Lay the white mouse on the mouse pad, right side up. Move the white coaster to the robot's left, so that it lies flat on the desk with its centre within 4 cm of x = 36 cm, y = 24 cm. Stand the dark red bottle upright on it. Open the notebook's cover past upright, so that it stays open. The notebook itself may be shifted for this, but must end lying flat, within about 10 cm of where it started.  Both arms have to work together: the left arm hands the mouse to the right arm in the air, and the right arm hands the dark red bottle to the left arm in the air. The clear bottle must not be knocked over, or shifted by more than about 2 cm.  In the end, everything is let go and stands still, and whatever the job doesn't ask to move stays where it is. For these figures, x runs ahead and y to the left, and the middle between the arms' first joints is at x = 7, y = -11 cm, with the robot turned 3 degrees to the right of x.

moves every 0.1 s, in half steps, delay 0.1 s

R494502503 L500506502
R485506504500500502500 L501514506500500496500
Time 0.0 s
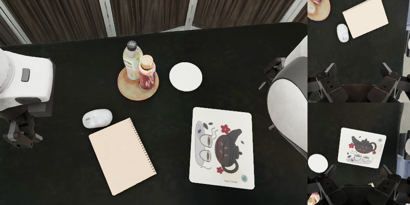C566 R564627301501600501506501400085e574544183 L439625295500600504507504400085e449544174

R469514511499500506500 L502530514501498492500
R458520515499498510500 L502542518501498488500
R445524520499498512500 L503554523502498486500
R439526523499498512500 L505556525504496484500
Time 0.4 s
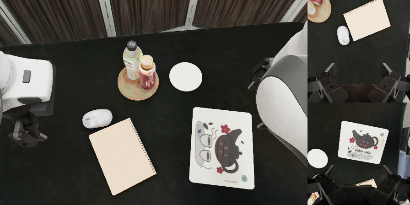C566 R555631304494600500507501400085e575542188 L440634298508600505510504401085e447542180

R437526525499500512500 L505560529504496484500
R439526523499500512500 L505560527502498484500
R439526523499498512500 L505560527502498484500
R437526523499498512500 L505558529502496484500
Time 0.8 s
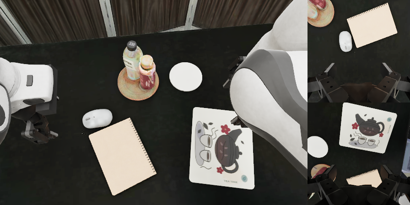C566 R544636308486599499508500400085e575539195 L440646302518598506512504401085e444539189

R437526523499498512500 L505558527502496484500
R439526523499498512500 L505558527502498484500
R439524523498498514500 L503558528504498484500
R437526523498498514500 L505558529502496484500
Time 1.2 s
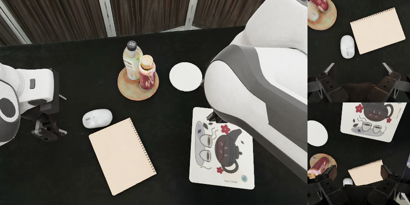C566 R531641312477597498509500400085e574537205 L441658307528596508515504401085e442537203

R439526523499498512500 L505558529502496484500
R439526523499500512500 L505558531502498484500
R437526525499500512500 L503558530502498484500
R437526525498498514500 L503558528502496484500
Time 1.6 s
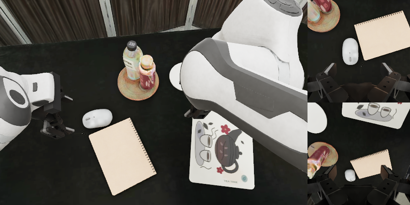C566 R518647316469595496510500400085e571536216 L442670312539592509518502402085e441537220

R437526523498498514500 L503556530502496486500
R439526523499498512500 L503558528502498484500
R443524522499498510500 L503548525502498486500
R450520518499500510500 L502536520501498490500
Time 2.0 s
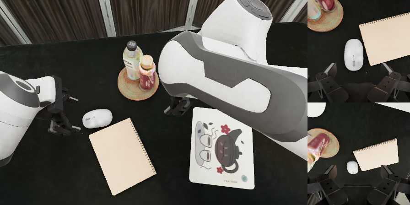C566 R505652320461592495512499401085e567536226 L442682317548587510520500402085e443540235

R462514516501500510500 L502522514501498494500
R481508510 L503510508
R483508508 L499508506
R481508508500500504500 L500506504502500496500
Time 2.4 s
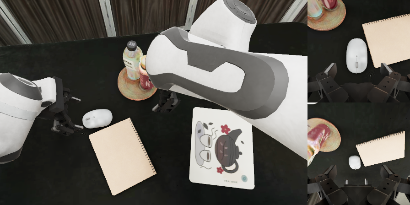C566 R500654322457590495512500401085e564537232 L443685319550586511521500402085e443543242

R477510509 L500508504
R483508508 L500508504
R485506506500498502500 L501504506
R487504505 L502504504
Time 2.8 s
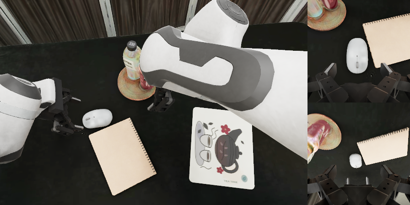C566 R497656323456589494512500401085e563538234 L443686319551585511521501402085e443543243

R489506505500500504500 L500504502
R487506507
R487506505
R491504505
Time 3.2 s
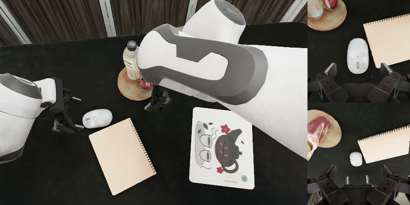C566 R494657324454589494512500401085e562538236 L443687319551585511521500402085e444543244

R498502504
hold
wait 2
L504508500
L508516503
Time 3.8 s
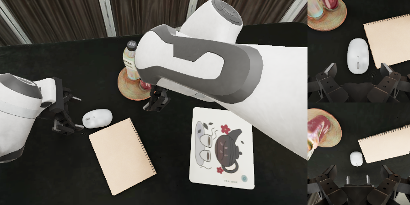C566 R494657324454589494512500401085e561538236 L443687320552585511521500402085e444544245

L515532506
L521540508
L515528506
L511522505
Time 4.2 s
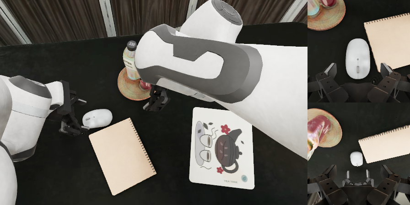C566 R494657324454589494512500401085e561538236 L447694320551585511521500402085e445547250

L507518505
L510526501
L508520503
L504510504
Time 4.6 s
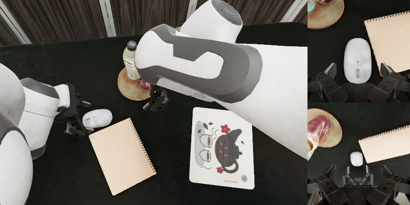C566 R494657324454589494512500401085e561538236 L448698321551585511521500402085e446549254

L502510502
L500516500
L500516500
L500508502
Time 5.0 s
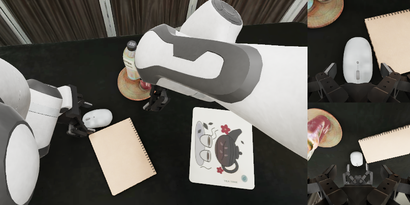C566 R494657324454589494512500401085e561539236 L449701321551585511521500402085e447550256

L500506502
L500506502
L500506500500500500460
L500502500500500500460
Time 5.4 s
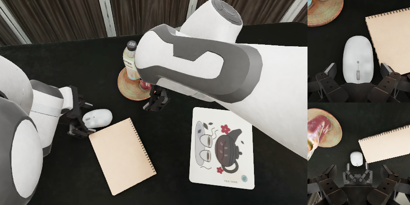C566 R494657324454589494512500401085e561539236 L449702321552585511521500402077e447551257

L500500502500500500460
L500500500500500500460
L500500500500500500460
L500500500500500500460
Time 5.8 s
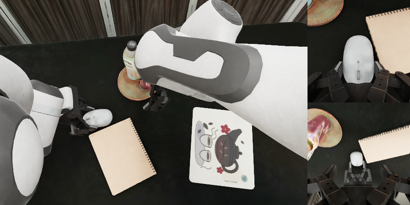C566 R494657324454589494512500401085e561539236 L449702321552585511521500402058e447551258

L500500500500500500460
L500494500500500500460
L502488498
L506470499500502500490
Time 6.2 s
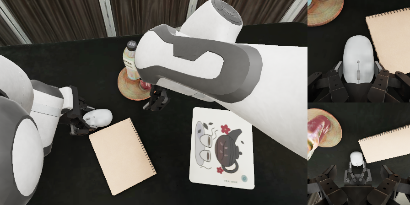C566 R494657324454589494512500401085e561539236 L449701321552585511521501402058e447550255

L510456499498504500490
L526444499498506500490
L538442498
L557440496500504500490
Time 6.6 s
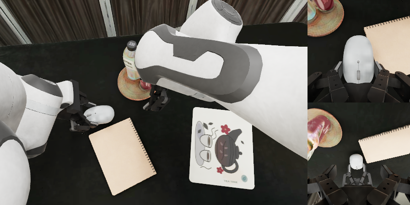C566 R494657324454589494512500401085e561539236 L456690322553585509517500402058e447546248

L564440499500506502490
L570440500
L572442500498504502490
L564448499
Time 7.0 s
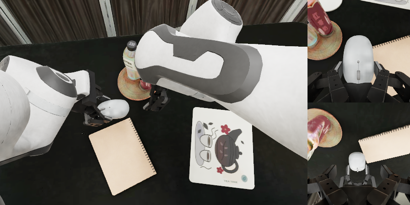C566 R494657324454589494512500401085e561539236 L469679322552585508514500401058e449541239

L554456500500504500490
L534470500
L523480497
L506490497
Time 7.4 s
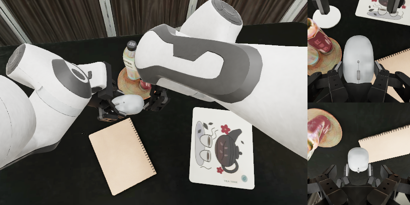C566 R494657324454589494512500401085e561539236 L478673323553585507512500401058e449539233

L502494498
hold
hold
hold
R496506498
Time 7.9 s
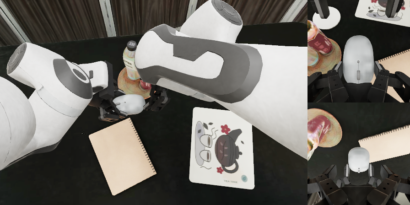C566 R494657324454589494512500401085e561539237 L478672322553585507512500401058e449539233

R494512497
R486526498
R480534498
R476538497
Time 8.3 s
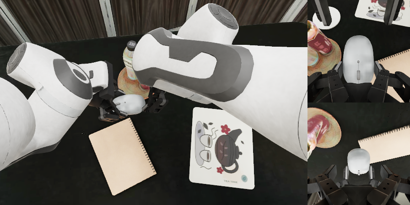C566 R491663324454589494512499401085e559540240 L478672322553585507512500401058e449539232

R478534498
R486522498
R488518499
R490514499
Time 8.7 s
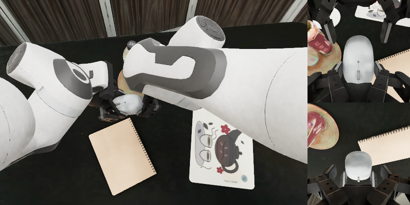C566 R489667324454589494512499401085e556541243 L478672322553585507512500401058e449539232

R490516499
R492514499
R492512499
R490512499
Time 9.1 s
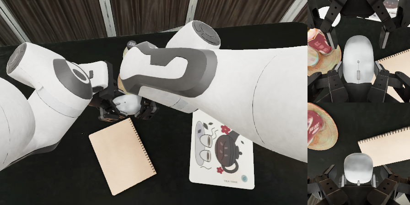C566 R487670323454589494512499401085e555542245 L478672322553585507512500401058e449539232

R490512499
R494506499
R496502500500500502460
R498500500500500502460
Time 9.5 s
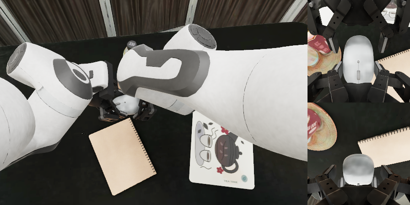C566 R486672323454588494512500401082e554543247 L478672322553585507512500401058e449539232

R500500500500500500460
R500500500500500500460
R500498500500500500460
R500500500500500500460
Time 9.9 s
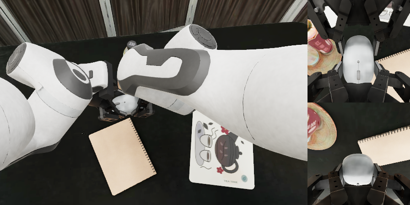C566 R486672323453588494512499401056e554543247 L478672323552585507513500401058e449539232

R500500500500500500460
R500500500500500500460
L502500498498500500527
L502500498498500500527
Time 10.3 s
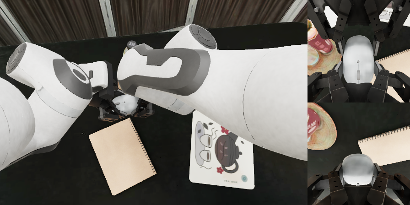C566 R486672323453588494512499401056e554543247 L478672322552585507513500401058e449539232

L502500500500500500527
L498500504502500500521
R506500499 L496502504502500502512
R516500502 L498504502
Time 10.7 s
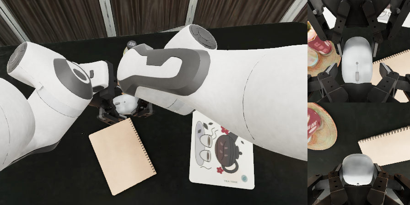C566 R487672323453588494512500401056e555543247 L478672322553585506512500401085e449539232

R534500502 L498504502
R546498501
R557500496
R561504491
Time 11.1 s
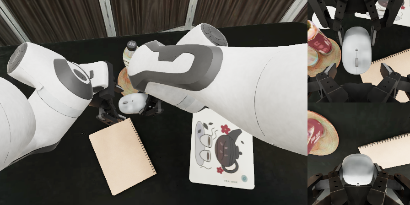C566 R497673324454588494512500401056e557542246 L478672322552585506512500401085e449539233

R562512483 L498502500498496500500
R559516479 L498504500496492502500
R557518474 L496510500490486503500
R557518474 L494514497485478506500
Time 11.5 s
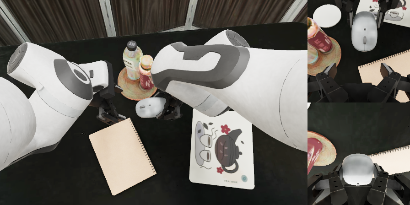C566 R510677320454588494512499401056e560541244 L477674322551586506521495402085e450539233

R557518474 L492518499483474508500
R555518476 L492518499483470510500
R557518474 L492520497481468510500
R557518476 L490520497483468510500
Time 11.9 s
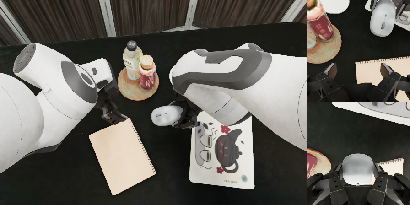C566 R522682315454588494512499401056e563540243 L475677322544590505543485411085e451540235

R557518474 L492520499483468508500
R555518474 L490520497483468510500
R557518474 L490520497485468510500
R557518476 L492518499487466511500
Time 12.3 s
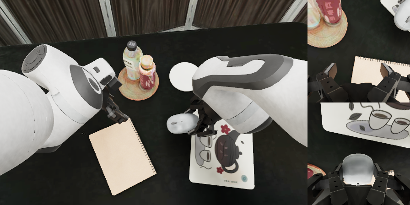C566 R534686310454589494512499401056e566540242 L473682322537593505564478426085e452541238

R555518476 L492520497487466509500
R555518476 L490520497485466510500
R555518476 L488520499487466511500
R557520476 L488518501487466511500
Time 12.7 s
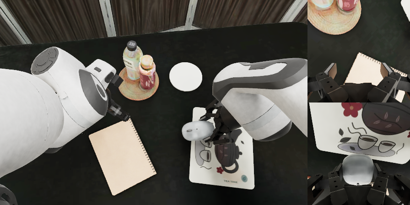C566 R545690306454589494512499401056e568540243 L472685321530595504580477445085e454542240

R557522476 L490520499489466511500
R557522474 L490520499489466511500
R551522478 L492520501491464511500
R544522481 L490520499491464511500
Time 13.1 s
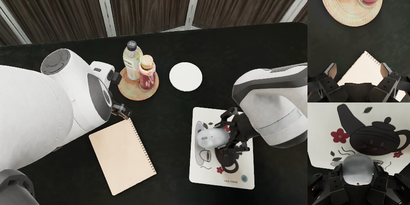C566 R558695301454588494512500401056e571541246 L469690321521598503594480473085e456544243

R530524487 L490518499491466511500
R519524490 L488518499491466509500
R506522499 L488518501493464511500
R502520500 L488520501495464511500
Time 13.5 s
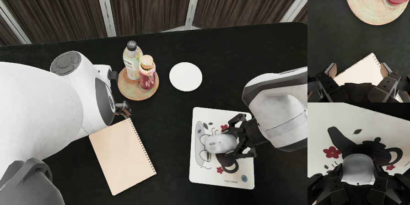C566 R562700299454588493512499401056e571543251 L467694321514599501599486500085e459545246

R498514502 L492520499495464511500
R498510502 L490520499495464511500
R500504502 L490518501497468512500
L492514501497472510500
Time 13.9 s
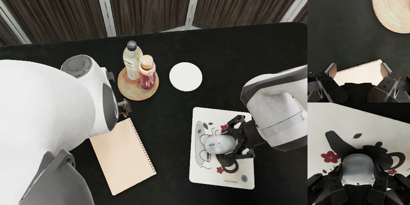C566 R562702299454588494512499401056e571544253 L466698321506600501597494525085e463547248

L492510499497478506500
L492510501497478506500
L492510501499476508500
L496510500499484506500
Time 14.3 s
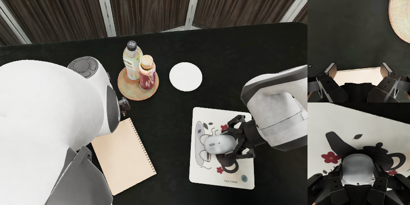C566 R562702299453588494512499401056e571544253 L464700321502600500592498539085e465549249

L498506500500490504500
L494502499500490502500
L498502500500494502500
hold
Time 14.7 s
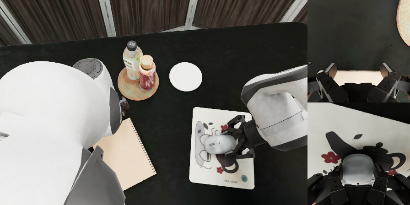C566 R562702299453588494512500401056e571544253 L464701320500600500590500544085e467550250

hold
L496498502
hold
hold
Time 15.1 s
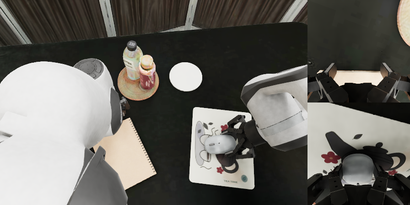C566 R562702299453588494512499401056e571544253 L464701321500600500589500545085e467550250

hold
hold
hold
hold
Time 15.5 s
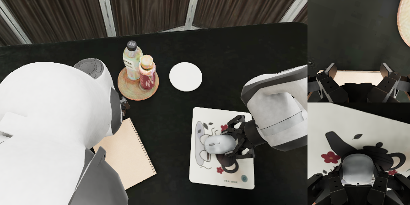C566 R562702299453588494512499401056e571544253 L464701320500600500589500545085e467550250

hold
hold
R500500500500500500529 L500504500
R500500500500500500529 L498506500
R500500500500500500529 L498514502
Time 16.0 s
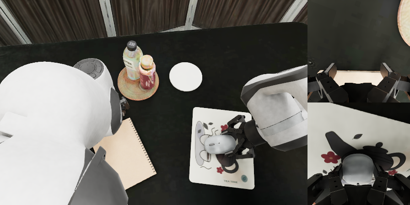C566 R562702299453588494512499401067e571544253 L463702320500600500589500545085e468550251

R500500500500500500522 L496518504500502500500
R500500500500500500513 L498516504
L498514502
L500514502
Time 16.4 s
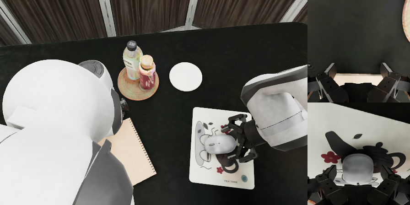C566 R562702299453588494512499401085e571544253 L463705320500600499590501544085e468552253

L498512504
L500510504
L502508502
L500508500
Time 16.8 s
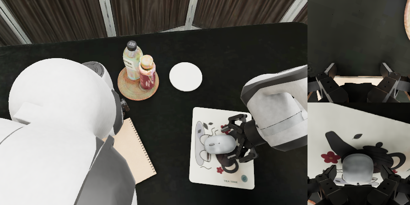C566 R562702299453588494512499401085e571544253 L463706320500600499590501544085e469553254

L500506502
L500504502
L500504502
L500504502
L500504502
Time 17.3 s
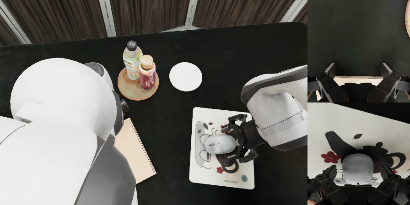C566 R562702299453588494512499401085e571544253 L463706320500600499590500544085e469553254

L500504502
L498504502
L498502502
L498502502
L498502502
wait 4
R502492500
R504484500 L498500502
R510466501 L500496500
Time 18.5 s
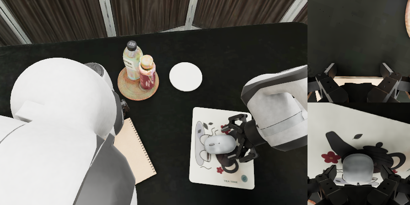C566 R562701300453588494512500401085e572543251 L463707320500600500590500544085e469553254

R514454500 L500494498
R516444500 L505492491500504500500
R516444498 L512494483
R514438498 L519494474500506500500
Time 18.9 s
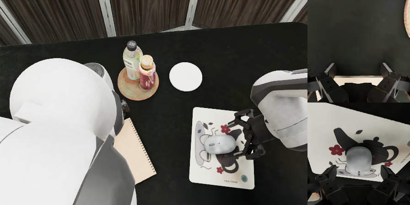C566 R565690300453588494512500401085e574539240 L464706319500600499591500542085e469552253

R512430497 L521496472500510500500
R506440497 L523496470500512500500
R502456496 L521496472500510500500
R502486496 L522496470500510500500
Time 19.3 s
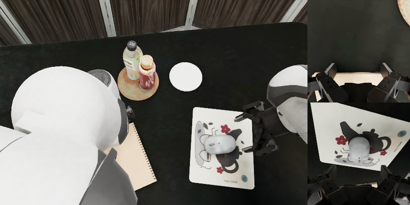C566 R566678300453588494512500401085e575536227 L469706314500600499594500535085e469551250

R504496498 L522496470500512500500
L520496470500512500500
L520496470500510500500
L520498470500510500500
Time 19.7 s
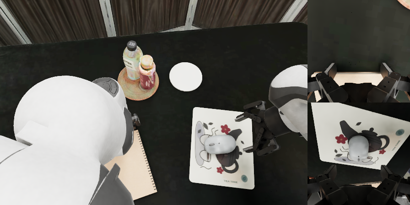C566 R566678300453588494512500401085e576536225 L473706309500600499596500528085e470549248

L520498470500510500500
L513498477500508500500
L508496483
L501488494
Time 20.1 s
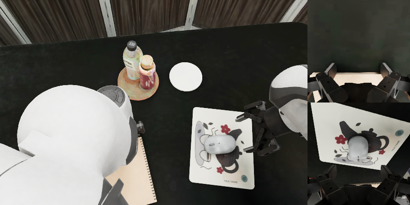C566 R567678300453588494512500401085e576536225 L476706305500600500597500523085e470548246

L500482500
L502470504
L505462507
L522458504500498500500
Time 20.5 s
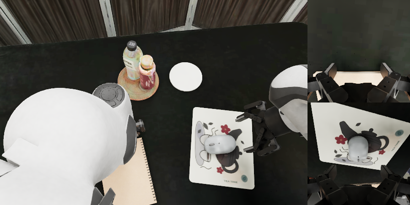C566 R567678300453588494512499401085e576536225 L476701306500600500597500523085e468546243

L532458502500494500500
L549466495498492500500
L555470492498490500500
L556476500500490500500
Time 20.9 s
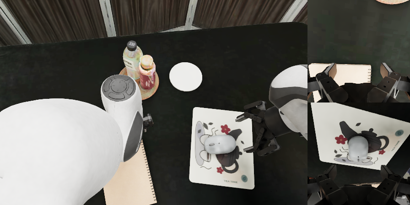C566 R567678300453588494512499401085e576536225 L486694307500600500596500528085e467544237

L553480508500490502500
L545488527498488502500
L540494541498488502500
L537500550498490500500
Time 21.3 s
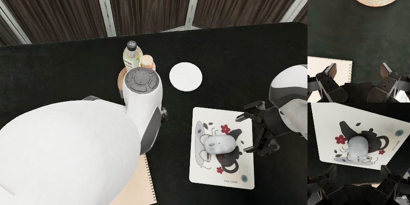C566 R567678300453588494512499401085e576536225 L496691312500600500593500536085e470545237

L539502549498490500500
L536502552498490500500
L536502554500490500500
L538502555500488500500
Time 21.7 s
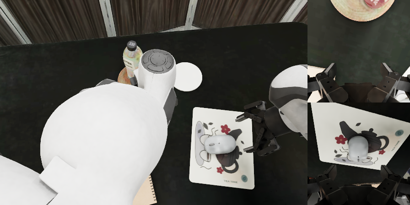C566 R567678300453588494512500401085e576536225 L505692325500600501590500544085e478551243

L536502552498488500500
L536502552498490500500
L536500554498490500500
L538500555498490500500
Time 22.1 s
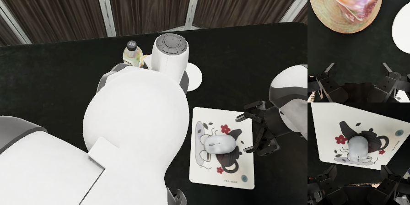C566 R567678300453588494512500401085e576536225 L511692335500600501586500550085e483556248

L538500555498490500500
L536500556500488500500
L536502554498488500500
L538500555498490500500
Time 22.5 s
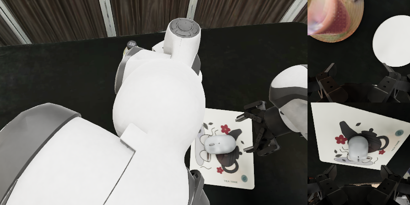C566 R567678300453588494512500401085e576536225 L519693347500600501582500557085e488564254

L538500555498490500500
L534500556500490500500
L532502554498490500500
L516508556498488500500
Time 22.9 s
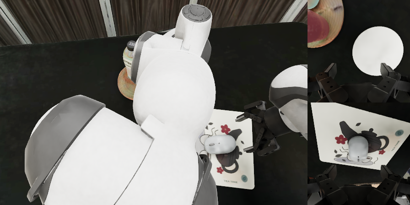C566 R567678300453588494512500401085e576536225 L526694358500600500577500563085e492573260

L504512555498488500500
L488516551500490500500
L485514541500492500500
L486510533500494500500
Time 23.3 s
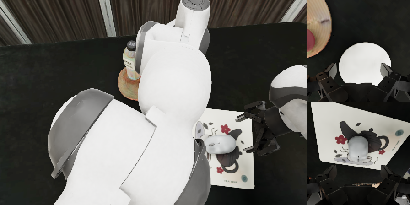C566 R567678300453588494512500401085e576536225 L525698369500600500572500569085e492581266

L494502517
L496502514498498500500
L494502513498496500500
L492504519
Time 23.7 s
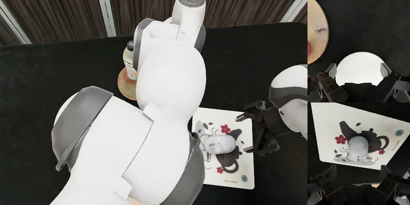C566 R567678300453588494512500401085e576536225 L523700372500600500571500571085e492585269

L492502515500498500500
L497500510500498500500
L497498506
L497500510500498502500
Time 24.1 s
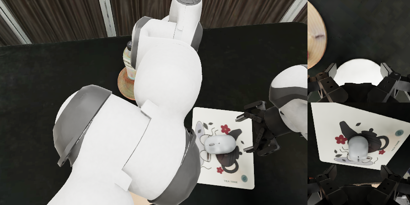C566 R567678300453588494512500401085e576536225 L522701375500600500570500572085e491588271

L495500511
L495500509500498500500
L495498506
L500494502
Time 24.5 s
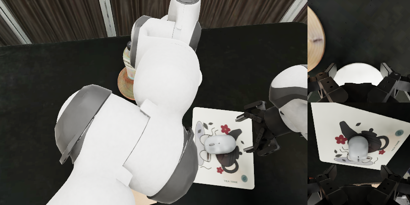C566 R567678300453588494512499401085e576536225 L521702376500600500569500573085e491589272

L502494500
L500494500
L500496500
L500496500
L498496500
hold
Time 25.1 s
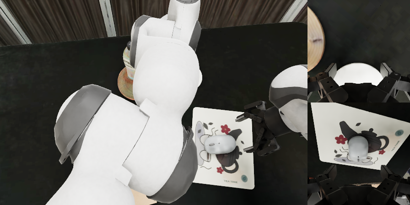C566 R567678300453588494512499401085e576536225 L521702377500600500569500573085e490589272

hold
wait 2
L498504500
L498506502
L493514505
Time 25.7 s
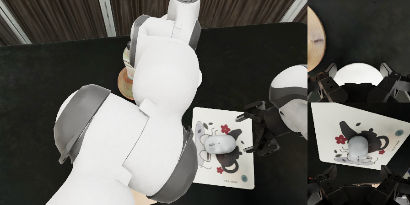C566 R567678300453588494512499401085e576536225 L521702376500600499569500573085e490590272

L491520509
L493520509
L499514508
L508508501500504500500
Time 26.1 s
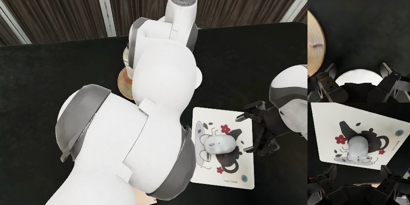C566 R567678300453588494512499401085e576536225 L519705377499600500569501573085e490591273

L512506497500510500500
L521504490500520500500
L526502485500528498500
L528500483500532498500
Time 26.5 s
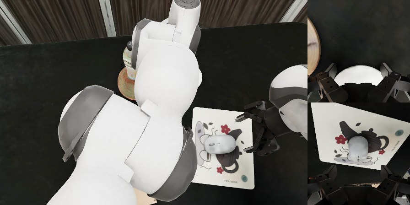C566 R567678300453588494512499401085e576536225 L524706375500600499580501560085e491591273

L524500481500534500500
L522500482500536500500
L520500484500536498500
L514500485500536498500
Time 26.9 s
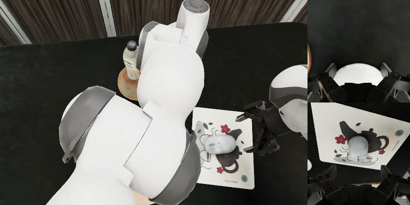C566 R567678300453588494512499401085e576536225 L528706371499600499592501539085e492590272

L512500485500536500500
L512500483500536500500
L512500481500538498500
L506500481500538498500
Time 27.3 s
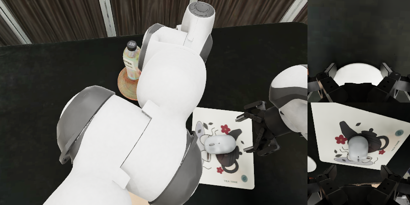C566 R567678300453588494512499401085e576536225 L531706368499600499599501511085e491587271

L504500480500536498500
L504500478500536498500
L503500474500536498500
L499500472502536500500
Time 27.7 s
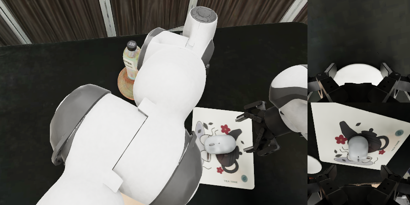C566 R567678300453588494512499401085e576536225 L532706362499600499598501479085e490583269

L499500472502536500500
L497500470500538498500
L495500469500538498500
L492500467500536498500
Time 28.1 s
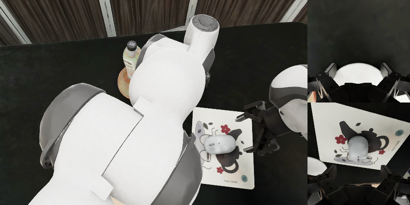C566 R567678300453588494512499401085e576536225 L531706356499600500588500452085e488577267

L492500463500536500500
L491500459500536498500
L486500460500536498500
L481500458500536498500
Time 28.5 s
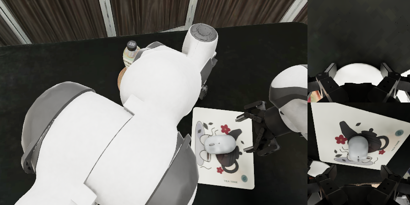C566 R567678300453588494512499401085e576536225 L529706347499600499571500430085e485572265

L479500455500536500500
L477498453500536498500
L473498453500534498500
R494500499502496498500 L467500458500530498500
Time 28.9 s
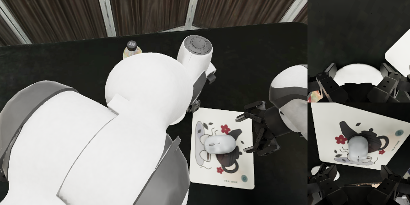C566 R567678300453588494513500401085e575536225 L524706337499600499550500414085e481565262

R488502501504492496500 L462500459502528498500
R474504501509486495500 L460500463502526498500
R464506500513480495500 L458498465500524500500
R454508501515474494500 L457498473500520500500
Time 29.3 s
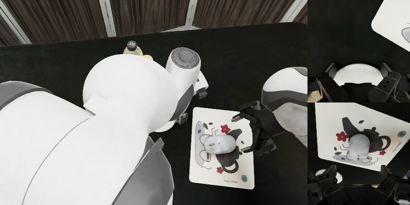C566 R562678300457590494523505403085e574536224 L516706330499600499534500406085e477561260

R449508502515470492500 L456498479500516498500
R447510504515470492500 L454500483500514498500
R447510502515470494500 L451500484500512498500
R450510500515470494500 L455500489502510498500
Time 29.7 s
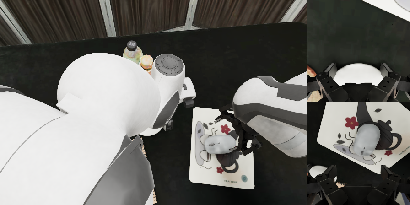C566 R550680300464593495549514414085e572536224 L505706326500600499523500403085e471557258

R449510502513470491500 L453500489502508500500
R449510502513468491500 L451500492500506500500
R449512502511468491500 L450498496500506500500
R451512503511468491500 L446498498
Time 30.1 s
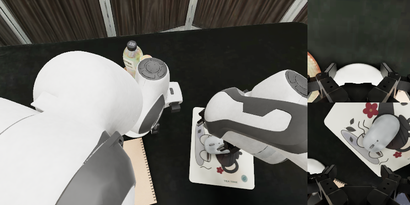C566 R541681300470595496567518428085e569536225 L496706324499600499519500402085e467555258

R449510502511468491500 L446500496
R452510497509468491460 L444500500
R453510493509468491460 L441498501500498498500
R453510487509468491460 L440498499500494498500
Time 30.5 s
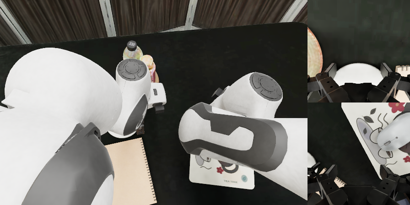C566 R529683298478598497585517451068e566537227 L482706323499600499520499402085e462553257

R454510483509466491460 L440498497502492498500
R454512481507466489460 L442500495502490500500
R456512481507468489460 L440500493500488500500
R454512481505468491460 L441498491500486500500
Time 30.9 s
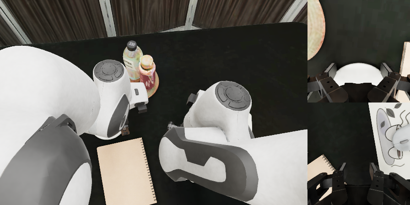C566 R520685294486599498596513476029e562537229 L469706322499600499528500404085e457552257

R454510481505466491466 L441498489502484498500
R454508483505466491475 L443500485502482498500
R452510482505468491485 L445500484500480498500
R452510482503468490494 L446498482500480500500
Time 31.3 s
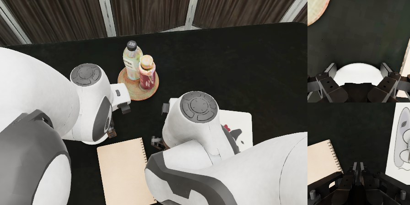C566 R510686289494600500600506502001e559538231 L457706318500600499541500409085e453550255

R454512483503468490500 L446496480500480500500
R461520486501474490500 L449498474502480500500
R469530488501478492500 L449500472502480500500
R481540494498486496499 L453500469502480500500
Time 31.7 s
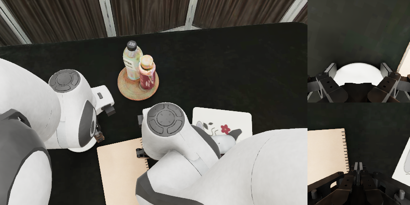C566 R503691286500600500598500521001e555540236 L446706313500600500555500416085e449549253

R486542498500494500499 L455498467500482500500
R496532502 L456498465500484500500
R498522502 L456498463500486500500
R498510502 L458498463502488498500
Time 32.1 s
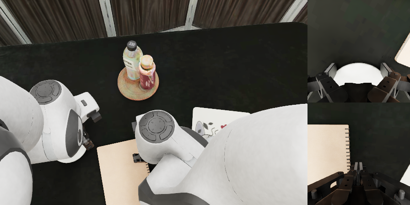C566 R502696286500600500597500523001e552542242 L438706306499600499563499422085e446547251

R496506502 L460498461502488498500
R496504502 L460498459502490500500
L465500458502492500500
L465498458502492500500
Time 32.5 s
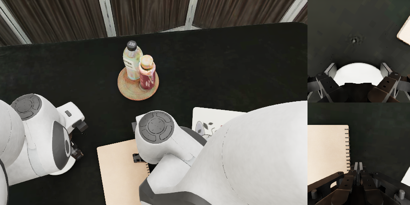C566 R502696286500600500597500523001e552542243 L429706296500600500569500428085e442545247

L461498457500492500500
L464498460500494500500
L470500464502496500500
L480500478
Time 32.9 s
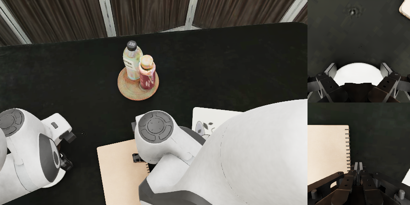C566 R502697286500600500597500523001e551542243 L422706288500600499572500431085e440544245

L489494487500498500500
L493488493
L494480495
L498478500
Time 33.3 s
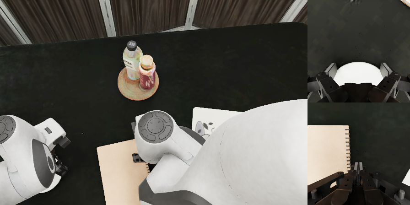C566 R502697286500600500597500523001e551542243 L421703285500600500573500431085e439542241

L502480504
L502484502
L498488500
L500486500
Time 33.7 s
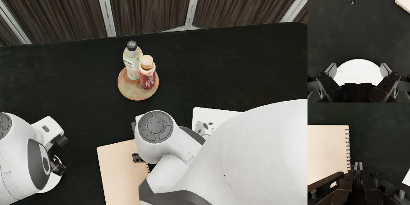C566 R502697286500600500597500523001e551542243 L421700286500600499573500431085e440541236

L500486502
L500486502
L500492502
hold
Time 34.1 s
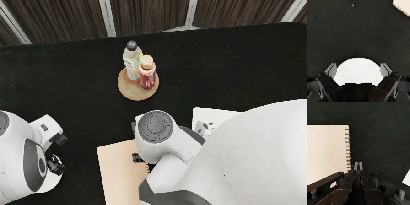C566 R502697286500600500597500523001e551542243 L421698286500600499573500431085e440540233

hold
hold
hold
L506500499498502500460
L512500497496506500460
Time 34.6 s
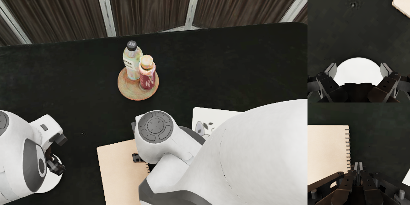C566 R502697286500600500597500523001e551542243 L421698286500600499572499431082e440539233

L529498489492514499460
L542496487488520499460
L557496480484524498460
L563496481482528496460
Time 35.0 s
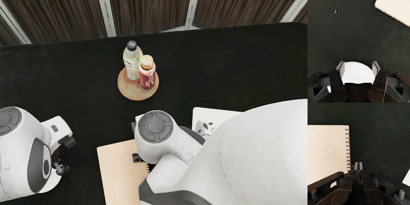C566 R502697286500600500597500523001e551542243 L432698282500599489559491420041e442539231

L563496481481530494460
L563496481481528494464
L558496482483526494473
L550498486487522492482
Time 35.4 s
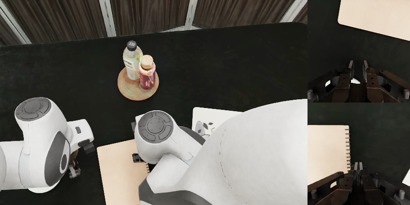C566 R502697286500600500597500523001e551542243 L444697278500597476540478411005e445539231

L538498488489516493491
L519500494494508495500
L519500496494508497500
L521500494494508497500
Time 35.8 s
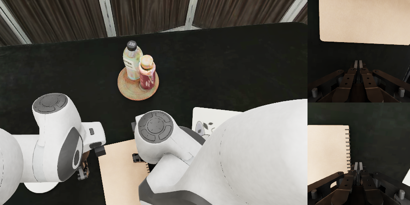C566 R502697286500600500597500523001e551542243 L449697276501596471532472410001e447539231

L525500495492508497499
L520500498494506495499
L514500498494506495499
L510500497
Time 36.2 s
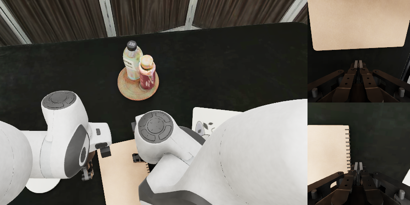C566 R502697286500600500597500523001e551542243 L452697275501594467527468409001e448539232

L512500497498504498499
L515502496496506498499
L515502496496506498499
L510500501
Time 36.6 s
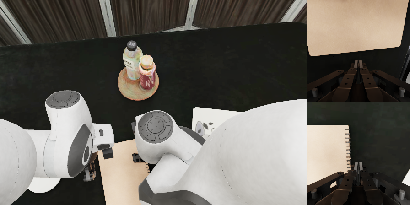C566 R502697286500600500597500523001e551542243 L454697274501594465524466409001e449539232

L504500502
hold
hold
R500502500 L502504500
R498506502 L502506500500498498499
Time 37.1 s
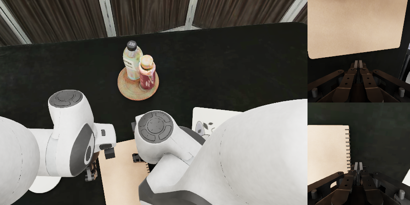C566 R502697286500600500597500523001e551543244 L454697274501594465524466409001e449539233

R496512504500498498499 L504514500500496500499
R494518503500496498499 L506520503
R494520503 L506522503500496500499
R496518504500498502499 L506518505
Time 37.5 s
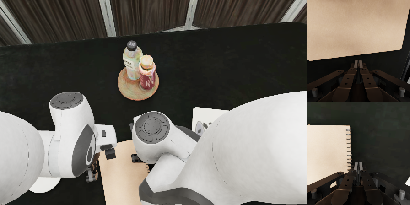C566 R500700287500600500597499525001e549544247 L455700274502594465526466410001e450540236

R496512504 L506510503
R496508502 L508508503
R492504499 L512504503
R488502497 L513504506
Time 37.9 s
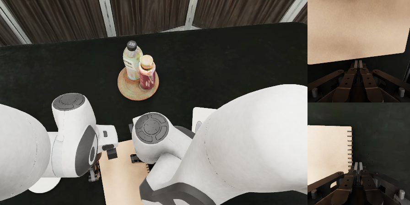C566 R499702287500600500597500525001e548546249 L456702274502594465526466410001e450541238

R490500497 L511502505
R492500497 L509502505
R492500497 L509498505
R492500497 L511494505
R492500497 L511486505
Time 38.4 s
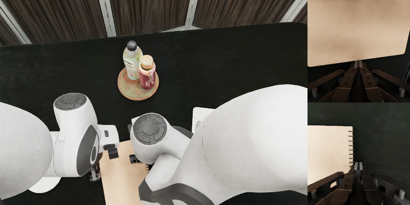C566 R499702287500600500597500525001e547546249 L456701274502594465526466410001e450541237

R492500497 L511478505500500498499
R490500497 L511476505503500490499
R490500497 L511478505506500483499
R490500497 L511482505509500475499
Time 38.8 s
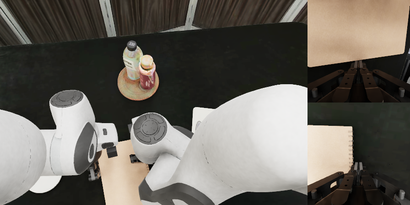C566 R499702287500600500597500525001e547546249 L457697274510594466523465409001e449539233

R490500497 L513482506509500473499
R488500497 L514484504509498471499
R489500495 L516484504507500471499
R489500495 L516482504508500469499
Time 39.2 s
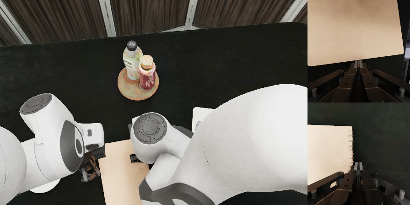C566 R499702287500600500597500525001e547546249 L457695275526592472518467407001e447538229

R489500495 L517482506507500471499
R489500495 L519482506508500469499
R489500495 L519482506507500471499
R489500495 L521482506507500471499
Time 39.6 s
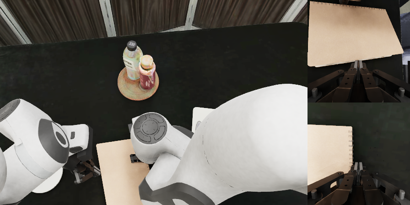C566 R499702287500600500597500525001e547546249 L459691275547585477510469406001e444538228

R489500495 L521484506507500471499
R494500495 L511488505506498479499
L506492505504498484499
L509494505503500490499
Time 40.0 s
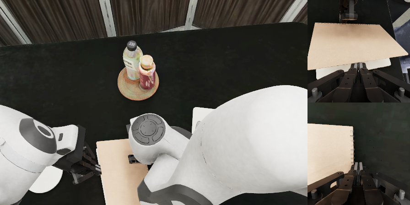C566 R498702287500600501597500525001e547546249 L462689276558579480506471404001e443538228

L510494503503500492499
L506496503
hold
hold
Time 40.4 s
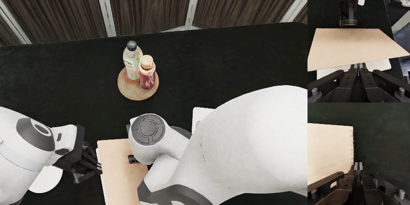C566 R498702287500600500597500525001e547546249 L463688276560578481506472404001e443538228

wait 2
R504490500500498498499
R506478501
R512448503500494500499
R515426508500492500499
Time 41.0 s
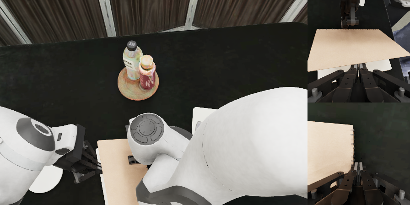C566 R499696287500600500596500529001e550543244 L463688276560577481506472404001e443538228

R515442506
R508446503500496500499
R508442503502494502499
R515420506502492500499
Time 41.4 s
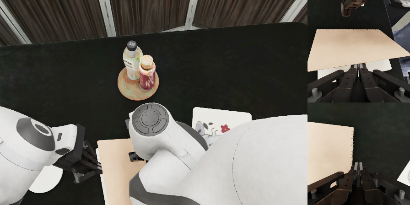C566 R500686287500600499595501532001e555539234 L463688276560577481506472404001e443538228

R512446501
R508456501500496500499
R507448505500494502499
R511420505500494500499
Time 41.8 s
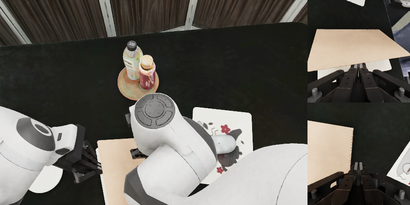C566 R502676288500600500593500536001e561537223 L463688276560577481506472404001e443538228

R506442501
R505454509500496500540 L502496500
R508450519502492502540 L506494501
R508444519502494500540 L506494501
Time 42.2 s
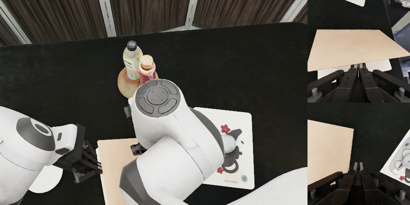C566 R503662290500600500591500541017e566536215 L464687277560577481506472404001e443538227

R503456525500494500540 L516488502
R499476540500490500540 L526480505
R498484566500488500540 L537470508
R498490570500490498540 L539468509
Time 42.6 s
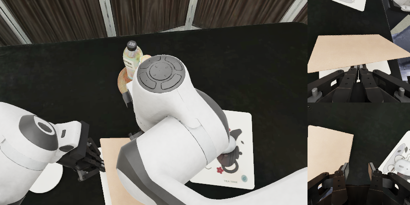C566 R502658299500600500588500548053e565536218 L469682278560577481506472404001e444537222

R494498568500490500536 L541470509
R496496570502488500527 L543470509
R498494570502490500518 L545474509
R494494570502490498509 L545476511
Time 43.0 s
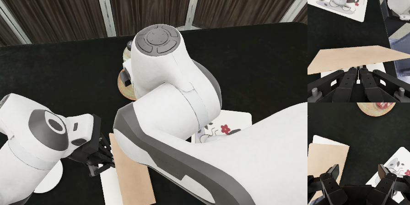C566 R501658312499600500584501555084e561537229 L478676280560577481506472404001e446536217

R494496570500488498500 L547480511
R496494570500490498500 L549484512
R498492570502490500500 L551490514
R498492570502488500500 L551494516
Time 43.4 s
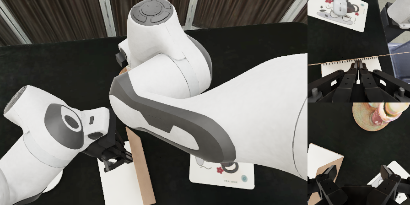C566 R499658324500600500580501561085e558540238 L487673282561577481505472404001e447536215

R498494570500490498500 L547498513500500498499
R498494572500490498500 L543500513
R496494572502488498500 L517490510502498496499
R496492568502490500500 L499480506505498493499
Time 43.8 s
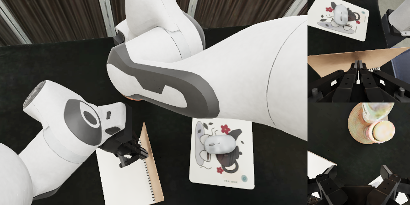C566 R498659338499600500574501567085e556543248 L495671285562576481505473404001e448536215

R498492568500490498500 L467472504510496487540
R498492572500490498500 L447472502510496483540
R499494564502490498500 L435482509512494481540
R498494556502492498500 L438490513510496481540
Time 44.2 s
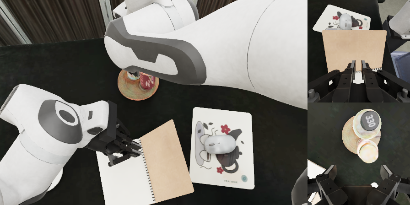C566 R496659353499600500568501573085e553548258 L485665287572569491506480402025e445536212

R502492536502494498500 L440496517510496483540
R503490527 L439496519510496481540
R507492513 L437496521512496481540
R507492507 L437496519512496481538
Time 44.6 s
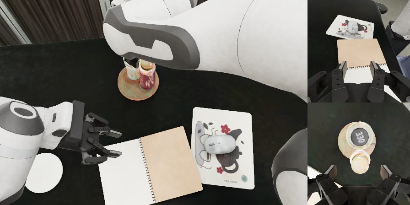C566 R496659357499600500566501575085e552551261 L473664291580560499508487401055e442536215

R506492505 L439496519510498483530
R506492505 L439494519510498481521
R506492505 L442496518510498483513
R506492505 L450498514508496487500
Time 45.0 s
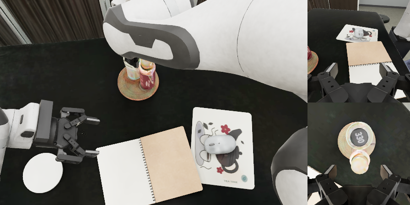C566 R496659357500600500566500575085e552551261 L461662295587549506510495401085e438537223

R506494503 L463498510505498489500
R504496500 L481500506503500494500
L481502506503500494500
L483500506503500494500
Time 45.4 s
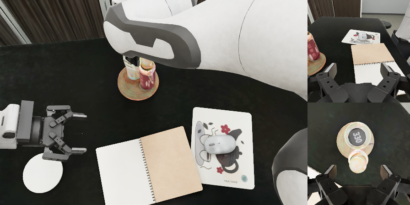C566 R496658357500600500566500575085e552551261 L455662297590543509511497401085e436539229

L477500505503498494500
L479504504502498496500
L486502502502500496500
L490502503
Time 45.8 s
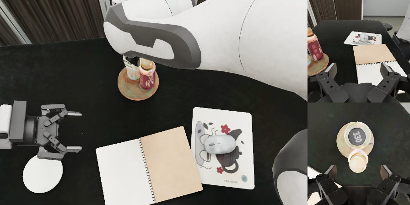C566 R496658357500600500567500575085e552551261 L452661298591540511512499401085e435540232

L488502503502500496500
L488500503
L486502502500498496500
L494502501
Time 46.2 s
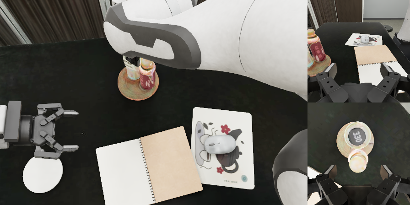C566 R496658357500600500567500575085e552551261 L450661299592538512513500401085e434540234

hold
hold
hold
hold
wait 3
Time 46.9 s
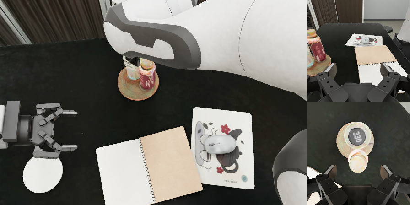C566 R496658357500600500567500575085e552551261 L450661299592537512513500401085e434541234

hold
R500508500
R500516500
R498536500
R498550502
R498554502
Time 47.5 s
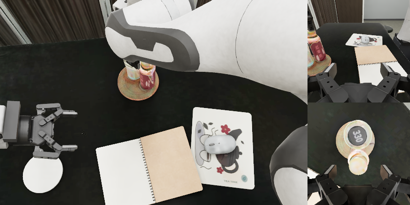C566 R496664357500600500566500575085e552552263 L450661299592537512513500401085e434541234

R498542502
R498530502
R498520502
R500518502
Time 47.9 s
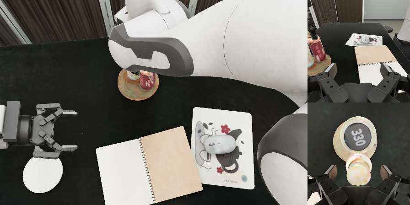C566 R496671357500600500566500575085e551554265 L450661299592537512513500401085e434541235

R500516502
R500518502
R498518502
R498516502
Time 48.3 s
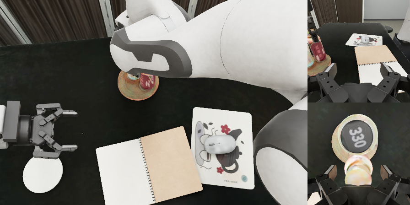C566 R496675357500600500566500575085e550555267 L450661299592537512513500401085e434541235

R498512502
R500512502
R500508502498500500460
R500504502500500500460
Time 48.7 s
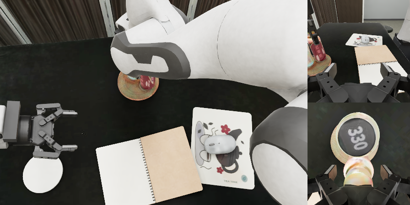C566 R496676357500600500566500575082e550556267 L450661299592537512513500401085e434541235

R498500504500500500460
R500500502500500500460
R500502502498500500460
R500502502498500500460
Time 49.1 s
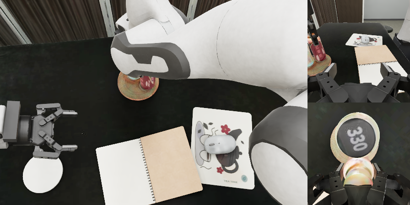C566 R496676357500600500566500575052e550556268 L450661299592537512513500401085e434541235

R500502500500500500460
R500502500500500500460
R500502500500500502460
R500494498
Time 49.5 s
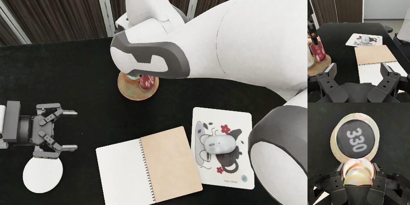C566 R496676357500600500566500575051e550556268 L450661299592537512513500401085e434541235

R502486498500498500490
R499464490500494500490
R496444481500492500490
R486422464500490500490
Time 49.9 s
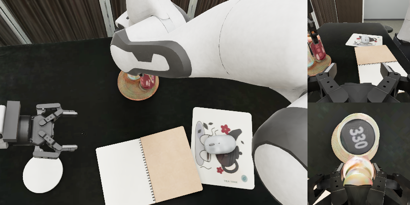C566 R496669355500600500563500578051e551553263 L450661299592537512513500401085e434541235

R479416453500490500490
R470420442500490500490
R467424438500488500490
R467448438500488500490
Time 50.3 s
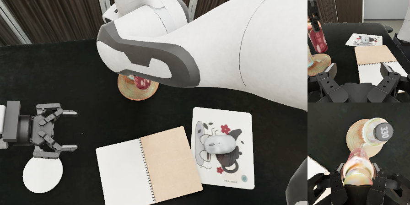C566 R490655345500600500557499582051e553547255 L450661299592537512513500401085e434541235

R467464440500490502490
R482484466
R482494466500494500490
R475498457500492500490
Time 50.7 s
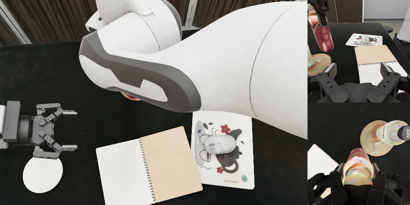C566 R485651336500600500552500585051e553543248 L450661299592537512513500401085e434541235

R463500435500490500490
R463496437502490500490
R470496444502490500490
R468500444500490502490
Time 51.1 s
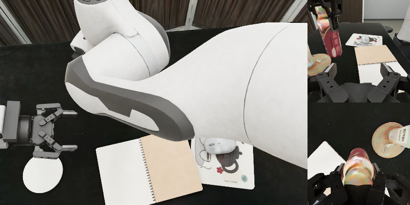C566 R477653322500600500544500590051e553542243 L450661299592537511513500401085e434541235

R467498440500490502490
R466498442500490500490
R482496468502494500490
R485496472502496500490
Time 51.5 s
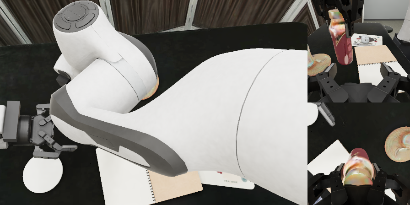C566 R471654312500600500538500592051e552541240 L450661299592537511513500401085e434541235

R485496472502494500490
R478496461500492500490
R486494478
R493494489
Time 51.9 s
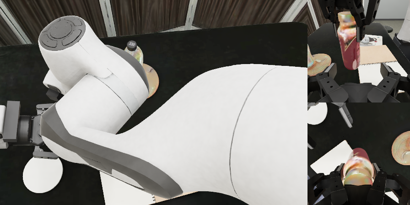C566 R468654306500600500535500594051e552541238 L450661299592537511513500401085e434541235

R494496485502498500490
R487496476502496500490
R490496481
R495494491500498500490
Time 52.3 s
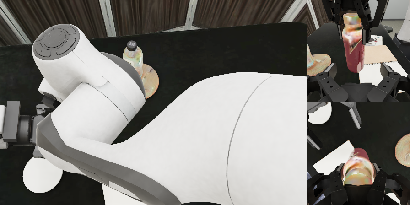C566 R466654303500600500533500595051e552541237 L450661299592537511513500401085e434541235

R496494496
R493494491
R491496487500498500490
R493496487
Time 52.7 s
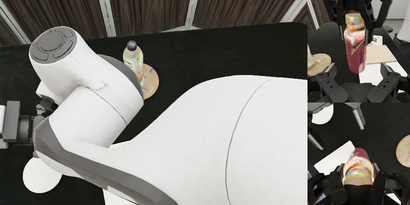C566 R465654301500600500531500595051e551541237 L450661299592537511513500401085e434541235

R497496494
R500494500
R500492500
R498492500
R498492500
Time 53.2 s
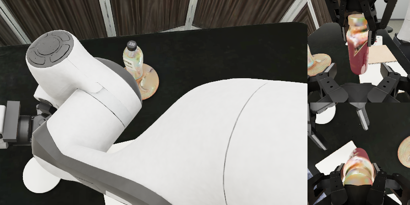C566 R465654301500600500531500595051e551540237 L450661299592537511513500401085e434541235

R500496500
hold
hold
hold
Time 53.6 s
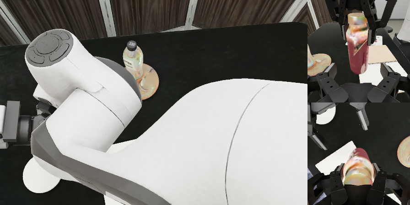C566 R465654301500600500531500595051e552540237 L450662299592537511512500401085e434541235

L506504501
L512506501
L530514505
L542518507
L547520507
L540516507
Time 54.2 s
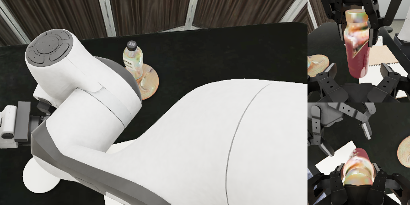C566 R465654301500600500531500595051e552540237 L458665299592537511512499401085e435541237

L527512507
L524510505
L522510504
L522508502
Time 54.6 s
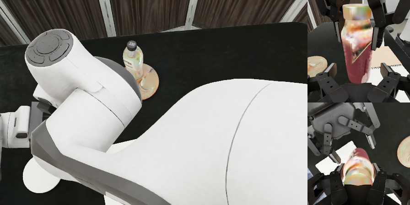C566 R465654301500600500531500595051e552540237 L462667300592537511512499401085e436542238

L518508504
L514506504
L510504503
L510504501
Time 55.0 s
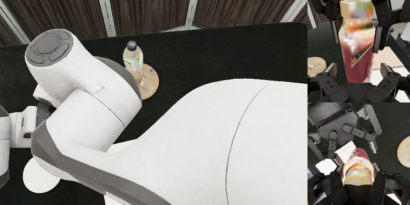C566 R465654301500600500531500595051e552540237 L465668301592537511512499401085e437542239

L514506502
L512506501
L508504503500500500460
L502500502502500500460
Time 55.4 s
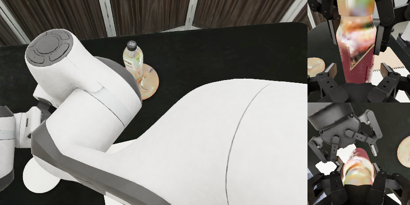C566 R465654301500600500531500595051e552540237 L467668301592537511512500401077e438542239

L502500502502498500460
L502500500500498500460
L502500500500498500460
L502500500500500500460
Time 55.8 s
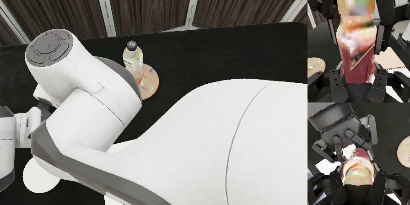C566 R465654301500600500531500595051e552540237 L467669301592537511512500401052e438542239

L500498502500500500460
L500498502500500500460
R498500498500500500534 L500498502500500500460
R498500498500500500534
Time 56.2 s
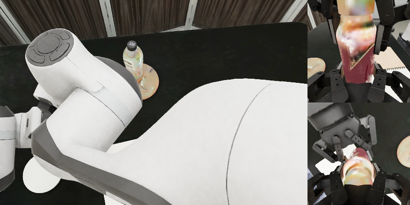C566 R465654301500600500531500595051e552540236 L467668301592537511512500401051e438542239

R498500498500500500534
R500500500500500500527
R510500503500500500518 L492500499
R514496504500500500509 L486502498
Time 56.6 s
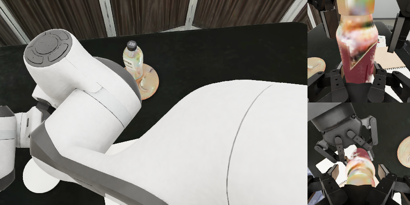C566 R465653301500600500531500595085e552540235 L467669301592538512513500401051e437542240

R526486503 L468506494
R534480502 L455508491
R542476503 L441512485
R542478505 L440514481
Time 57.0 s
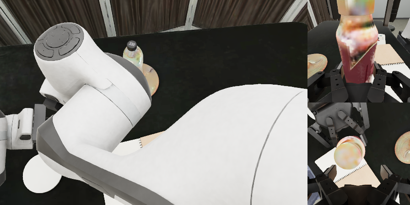C566 R472649302500600500531500595085e556538231 L456671299592538512513500401051e434544242

R540478505 L442518475
R538480504 L443518471
R528486501 L443520467
R518492500 L443520467
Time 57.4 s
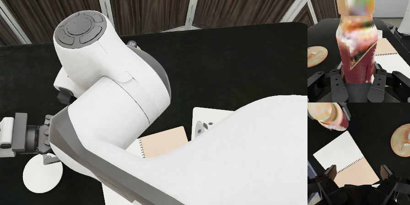C566 R479645302500600500531500595085e558537227 L446674294592538512513500401051e430546246

R508498499 L445520468
L445520468
L445520468
L443520467
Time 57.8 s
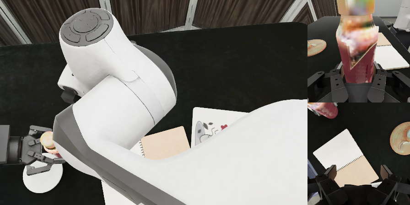C566 R479645302500600500531500595085e559537225 L433679287592538512513500401051e424550250

L445520468
L445520468
L447520468
L451518470
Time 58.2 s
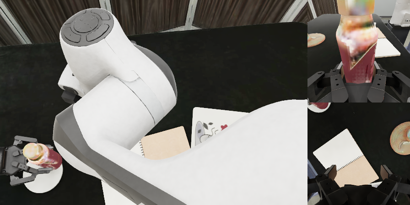C566 R480645302500600500531500595085e559537225 L423683282592538512513500401051e419554253

L468510480
L476510485
L479512486
L478514483
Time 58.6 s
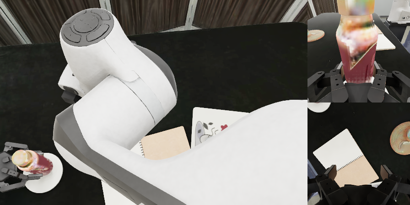C566 R480645302500600500531500595085e559537225 L416687278592538512513500401051e415558255

L485514488
L493512493
L496514496
L498508496
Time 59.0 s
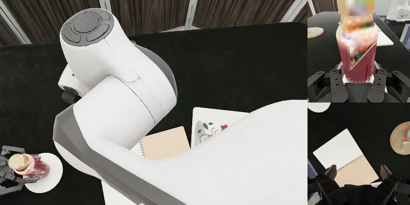C566 R480645302500600500531500595085e559537225 L415689277592537511512500401051e413560257

L498508498
L498512500
L500514500
L500510500
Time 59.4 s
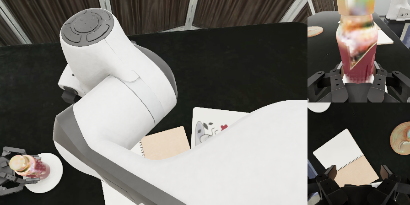C566 R480645302500600500531500595085e559537225 L415691277592537511512500401051e412562258

L500506498
L498504498
hold
hold
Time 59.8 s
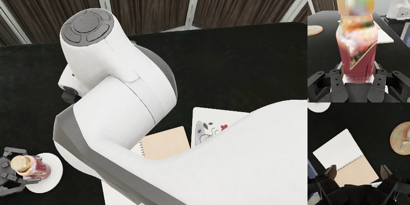C566 R480645302500600500531500595085e559537225 L415692277592537511512500401051e411562259

hold
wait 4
L500498500500500500534
L500498500500500500534
L498498500500500500534
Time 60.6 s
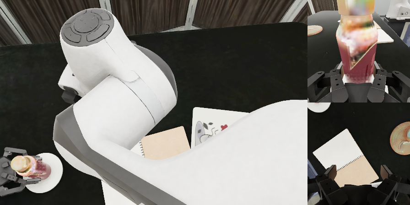C566 R480645302500600500531500595085e559537225 L415692277592537511512500401059e411563259

L498500500500500500526
L492496497500500500518
L488492497500500500509
L470482495
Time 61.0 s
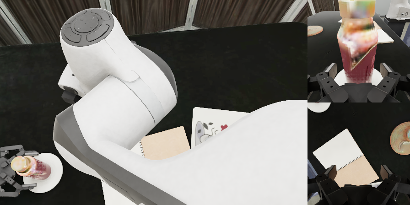C566 R480645302500600500531500595085e559537225 L413691277592537512513500401085e411562258

L460474493
L452470495
L455470493
L457472493
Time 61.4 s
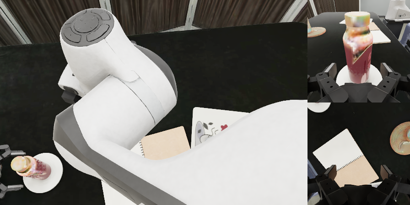C566 R480645302500600500531500595085e559537225 L405685276592537512513500401085e409561256

L458472493
L468480496
L480488498
L494498499
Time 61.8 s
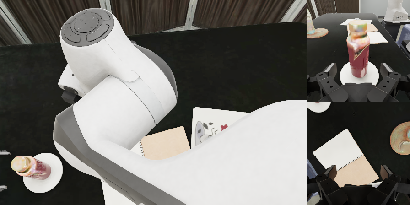C566 R480645302500600500531500595085e559537225 L398681275592537512513500401085e407561254

hold
hold
hold
hold
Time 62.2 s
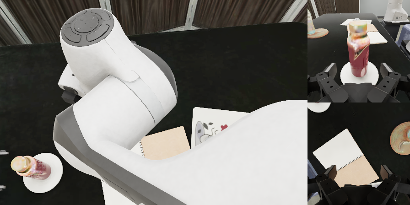C566 R480645302500600500531500595085e559537225 L398681275592537512513500401085e407561254

hold
hold
hold
hold
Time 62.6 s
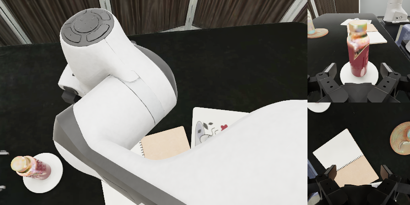C566 R480645302500600500531500595085e559537225 L398681275592537512512500401085e407561254

hold
hold
hold
hold
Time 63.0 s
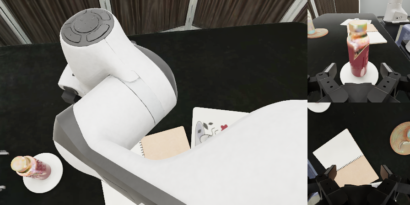C566 R480645302500600500531500595085e559537225 L398681275592537512512500401085e407561254

done
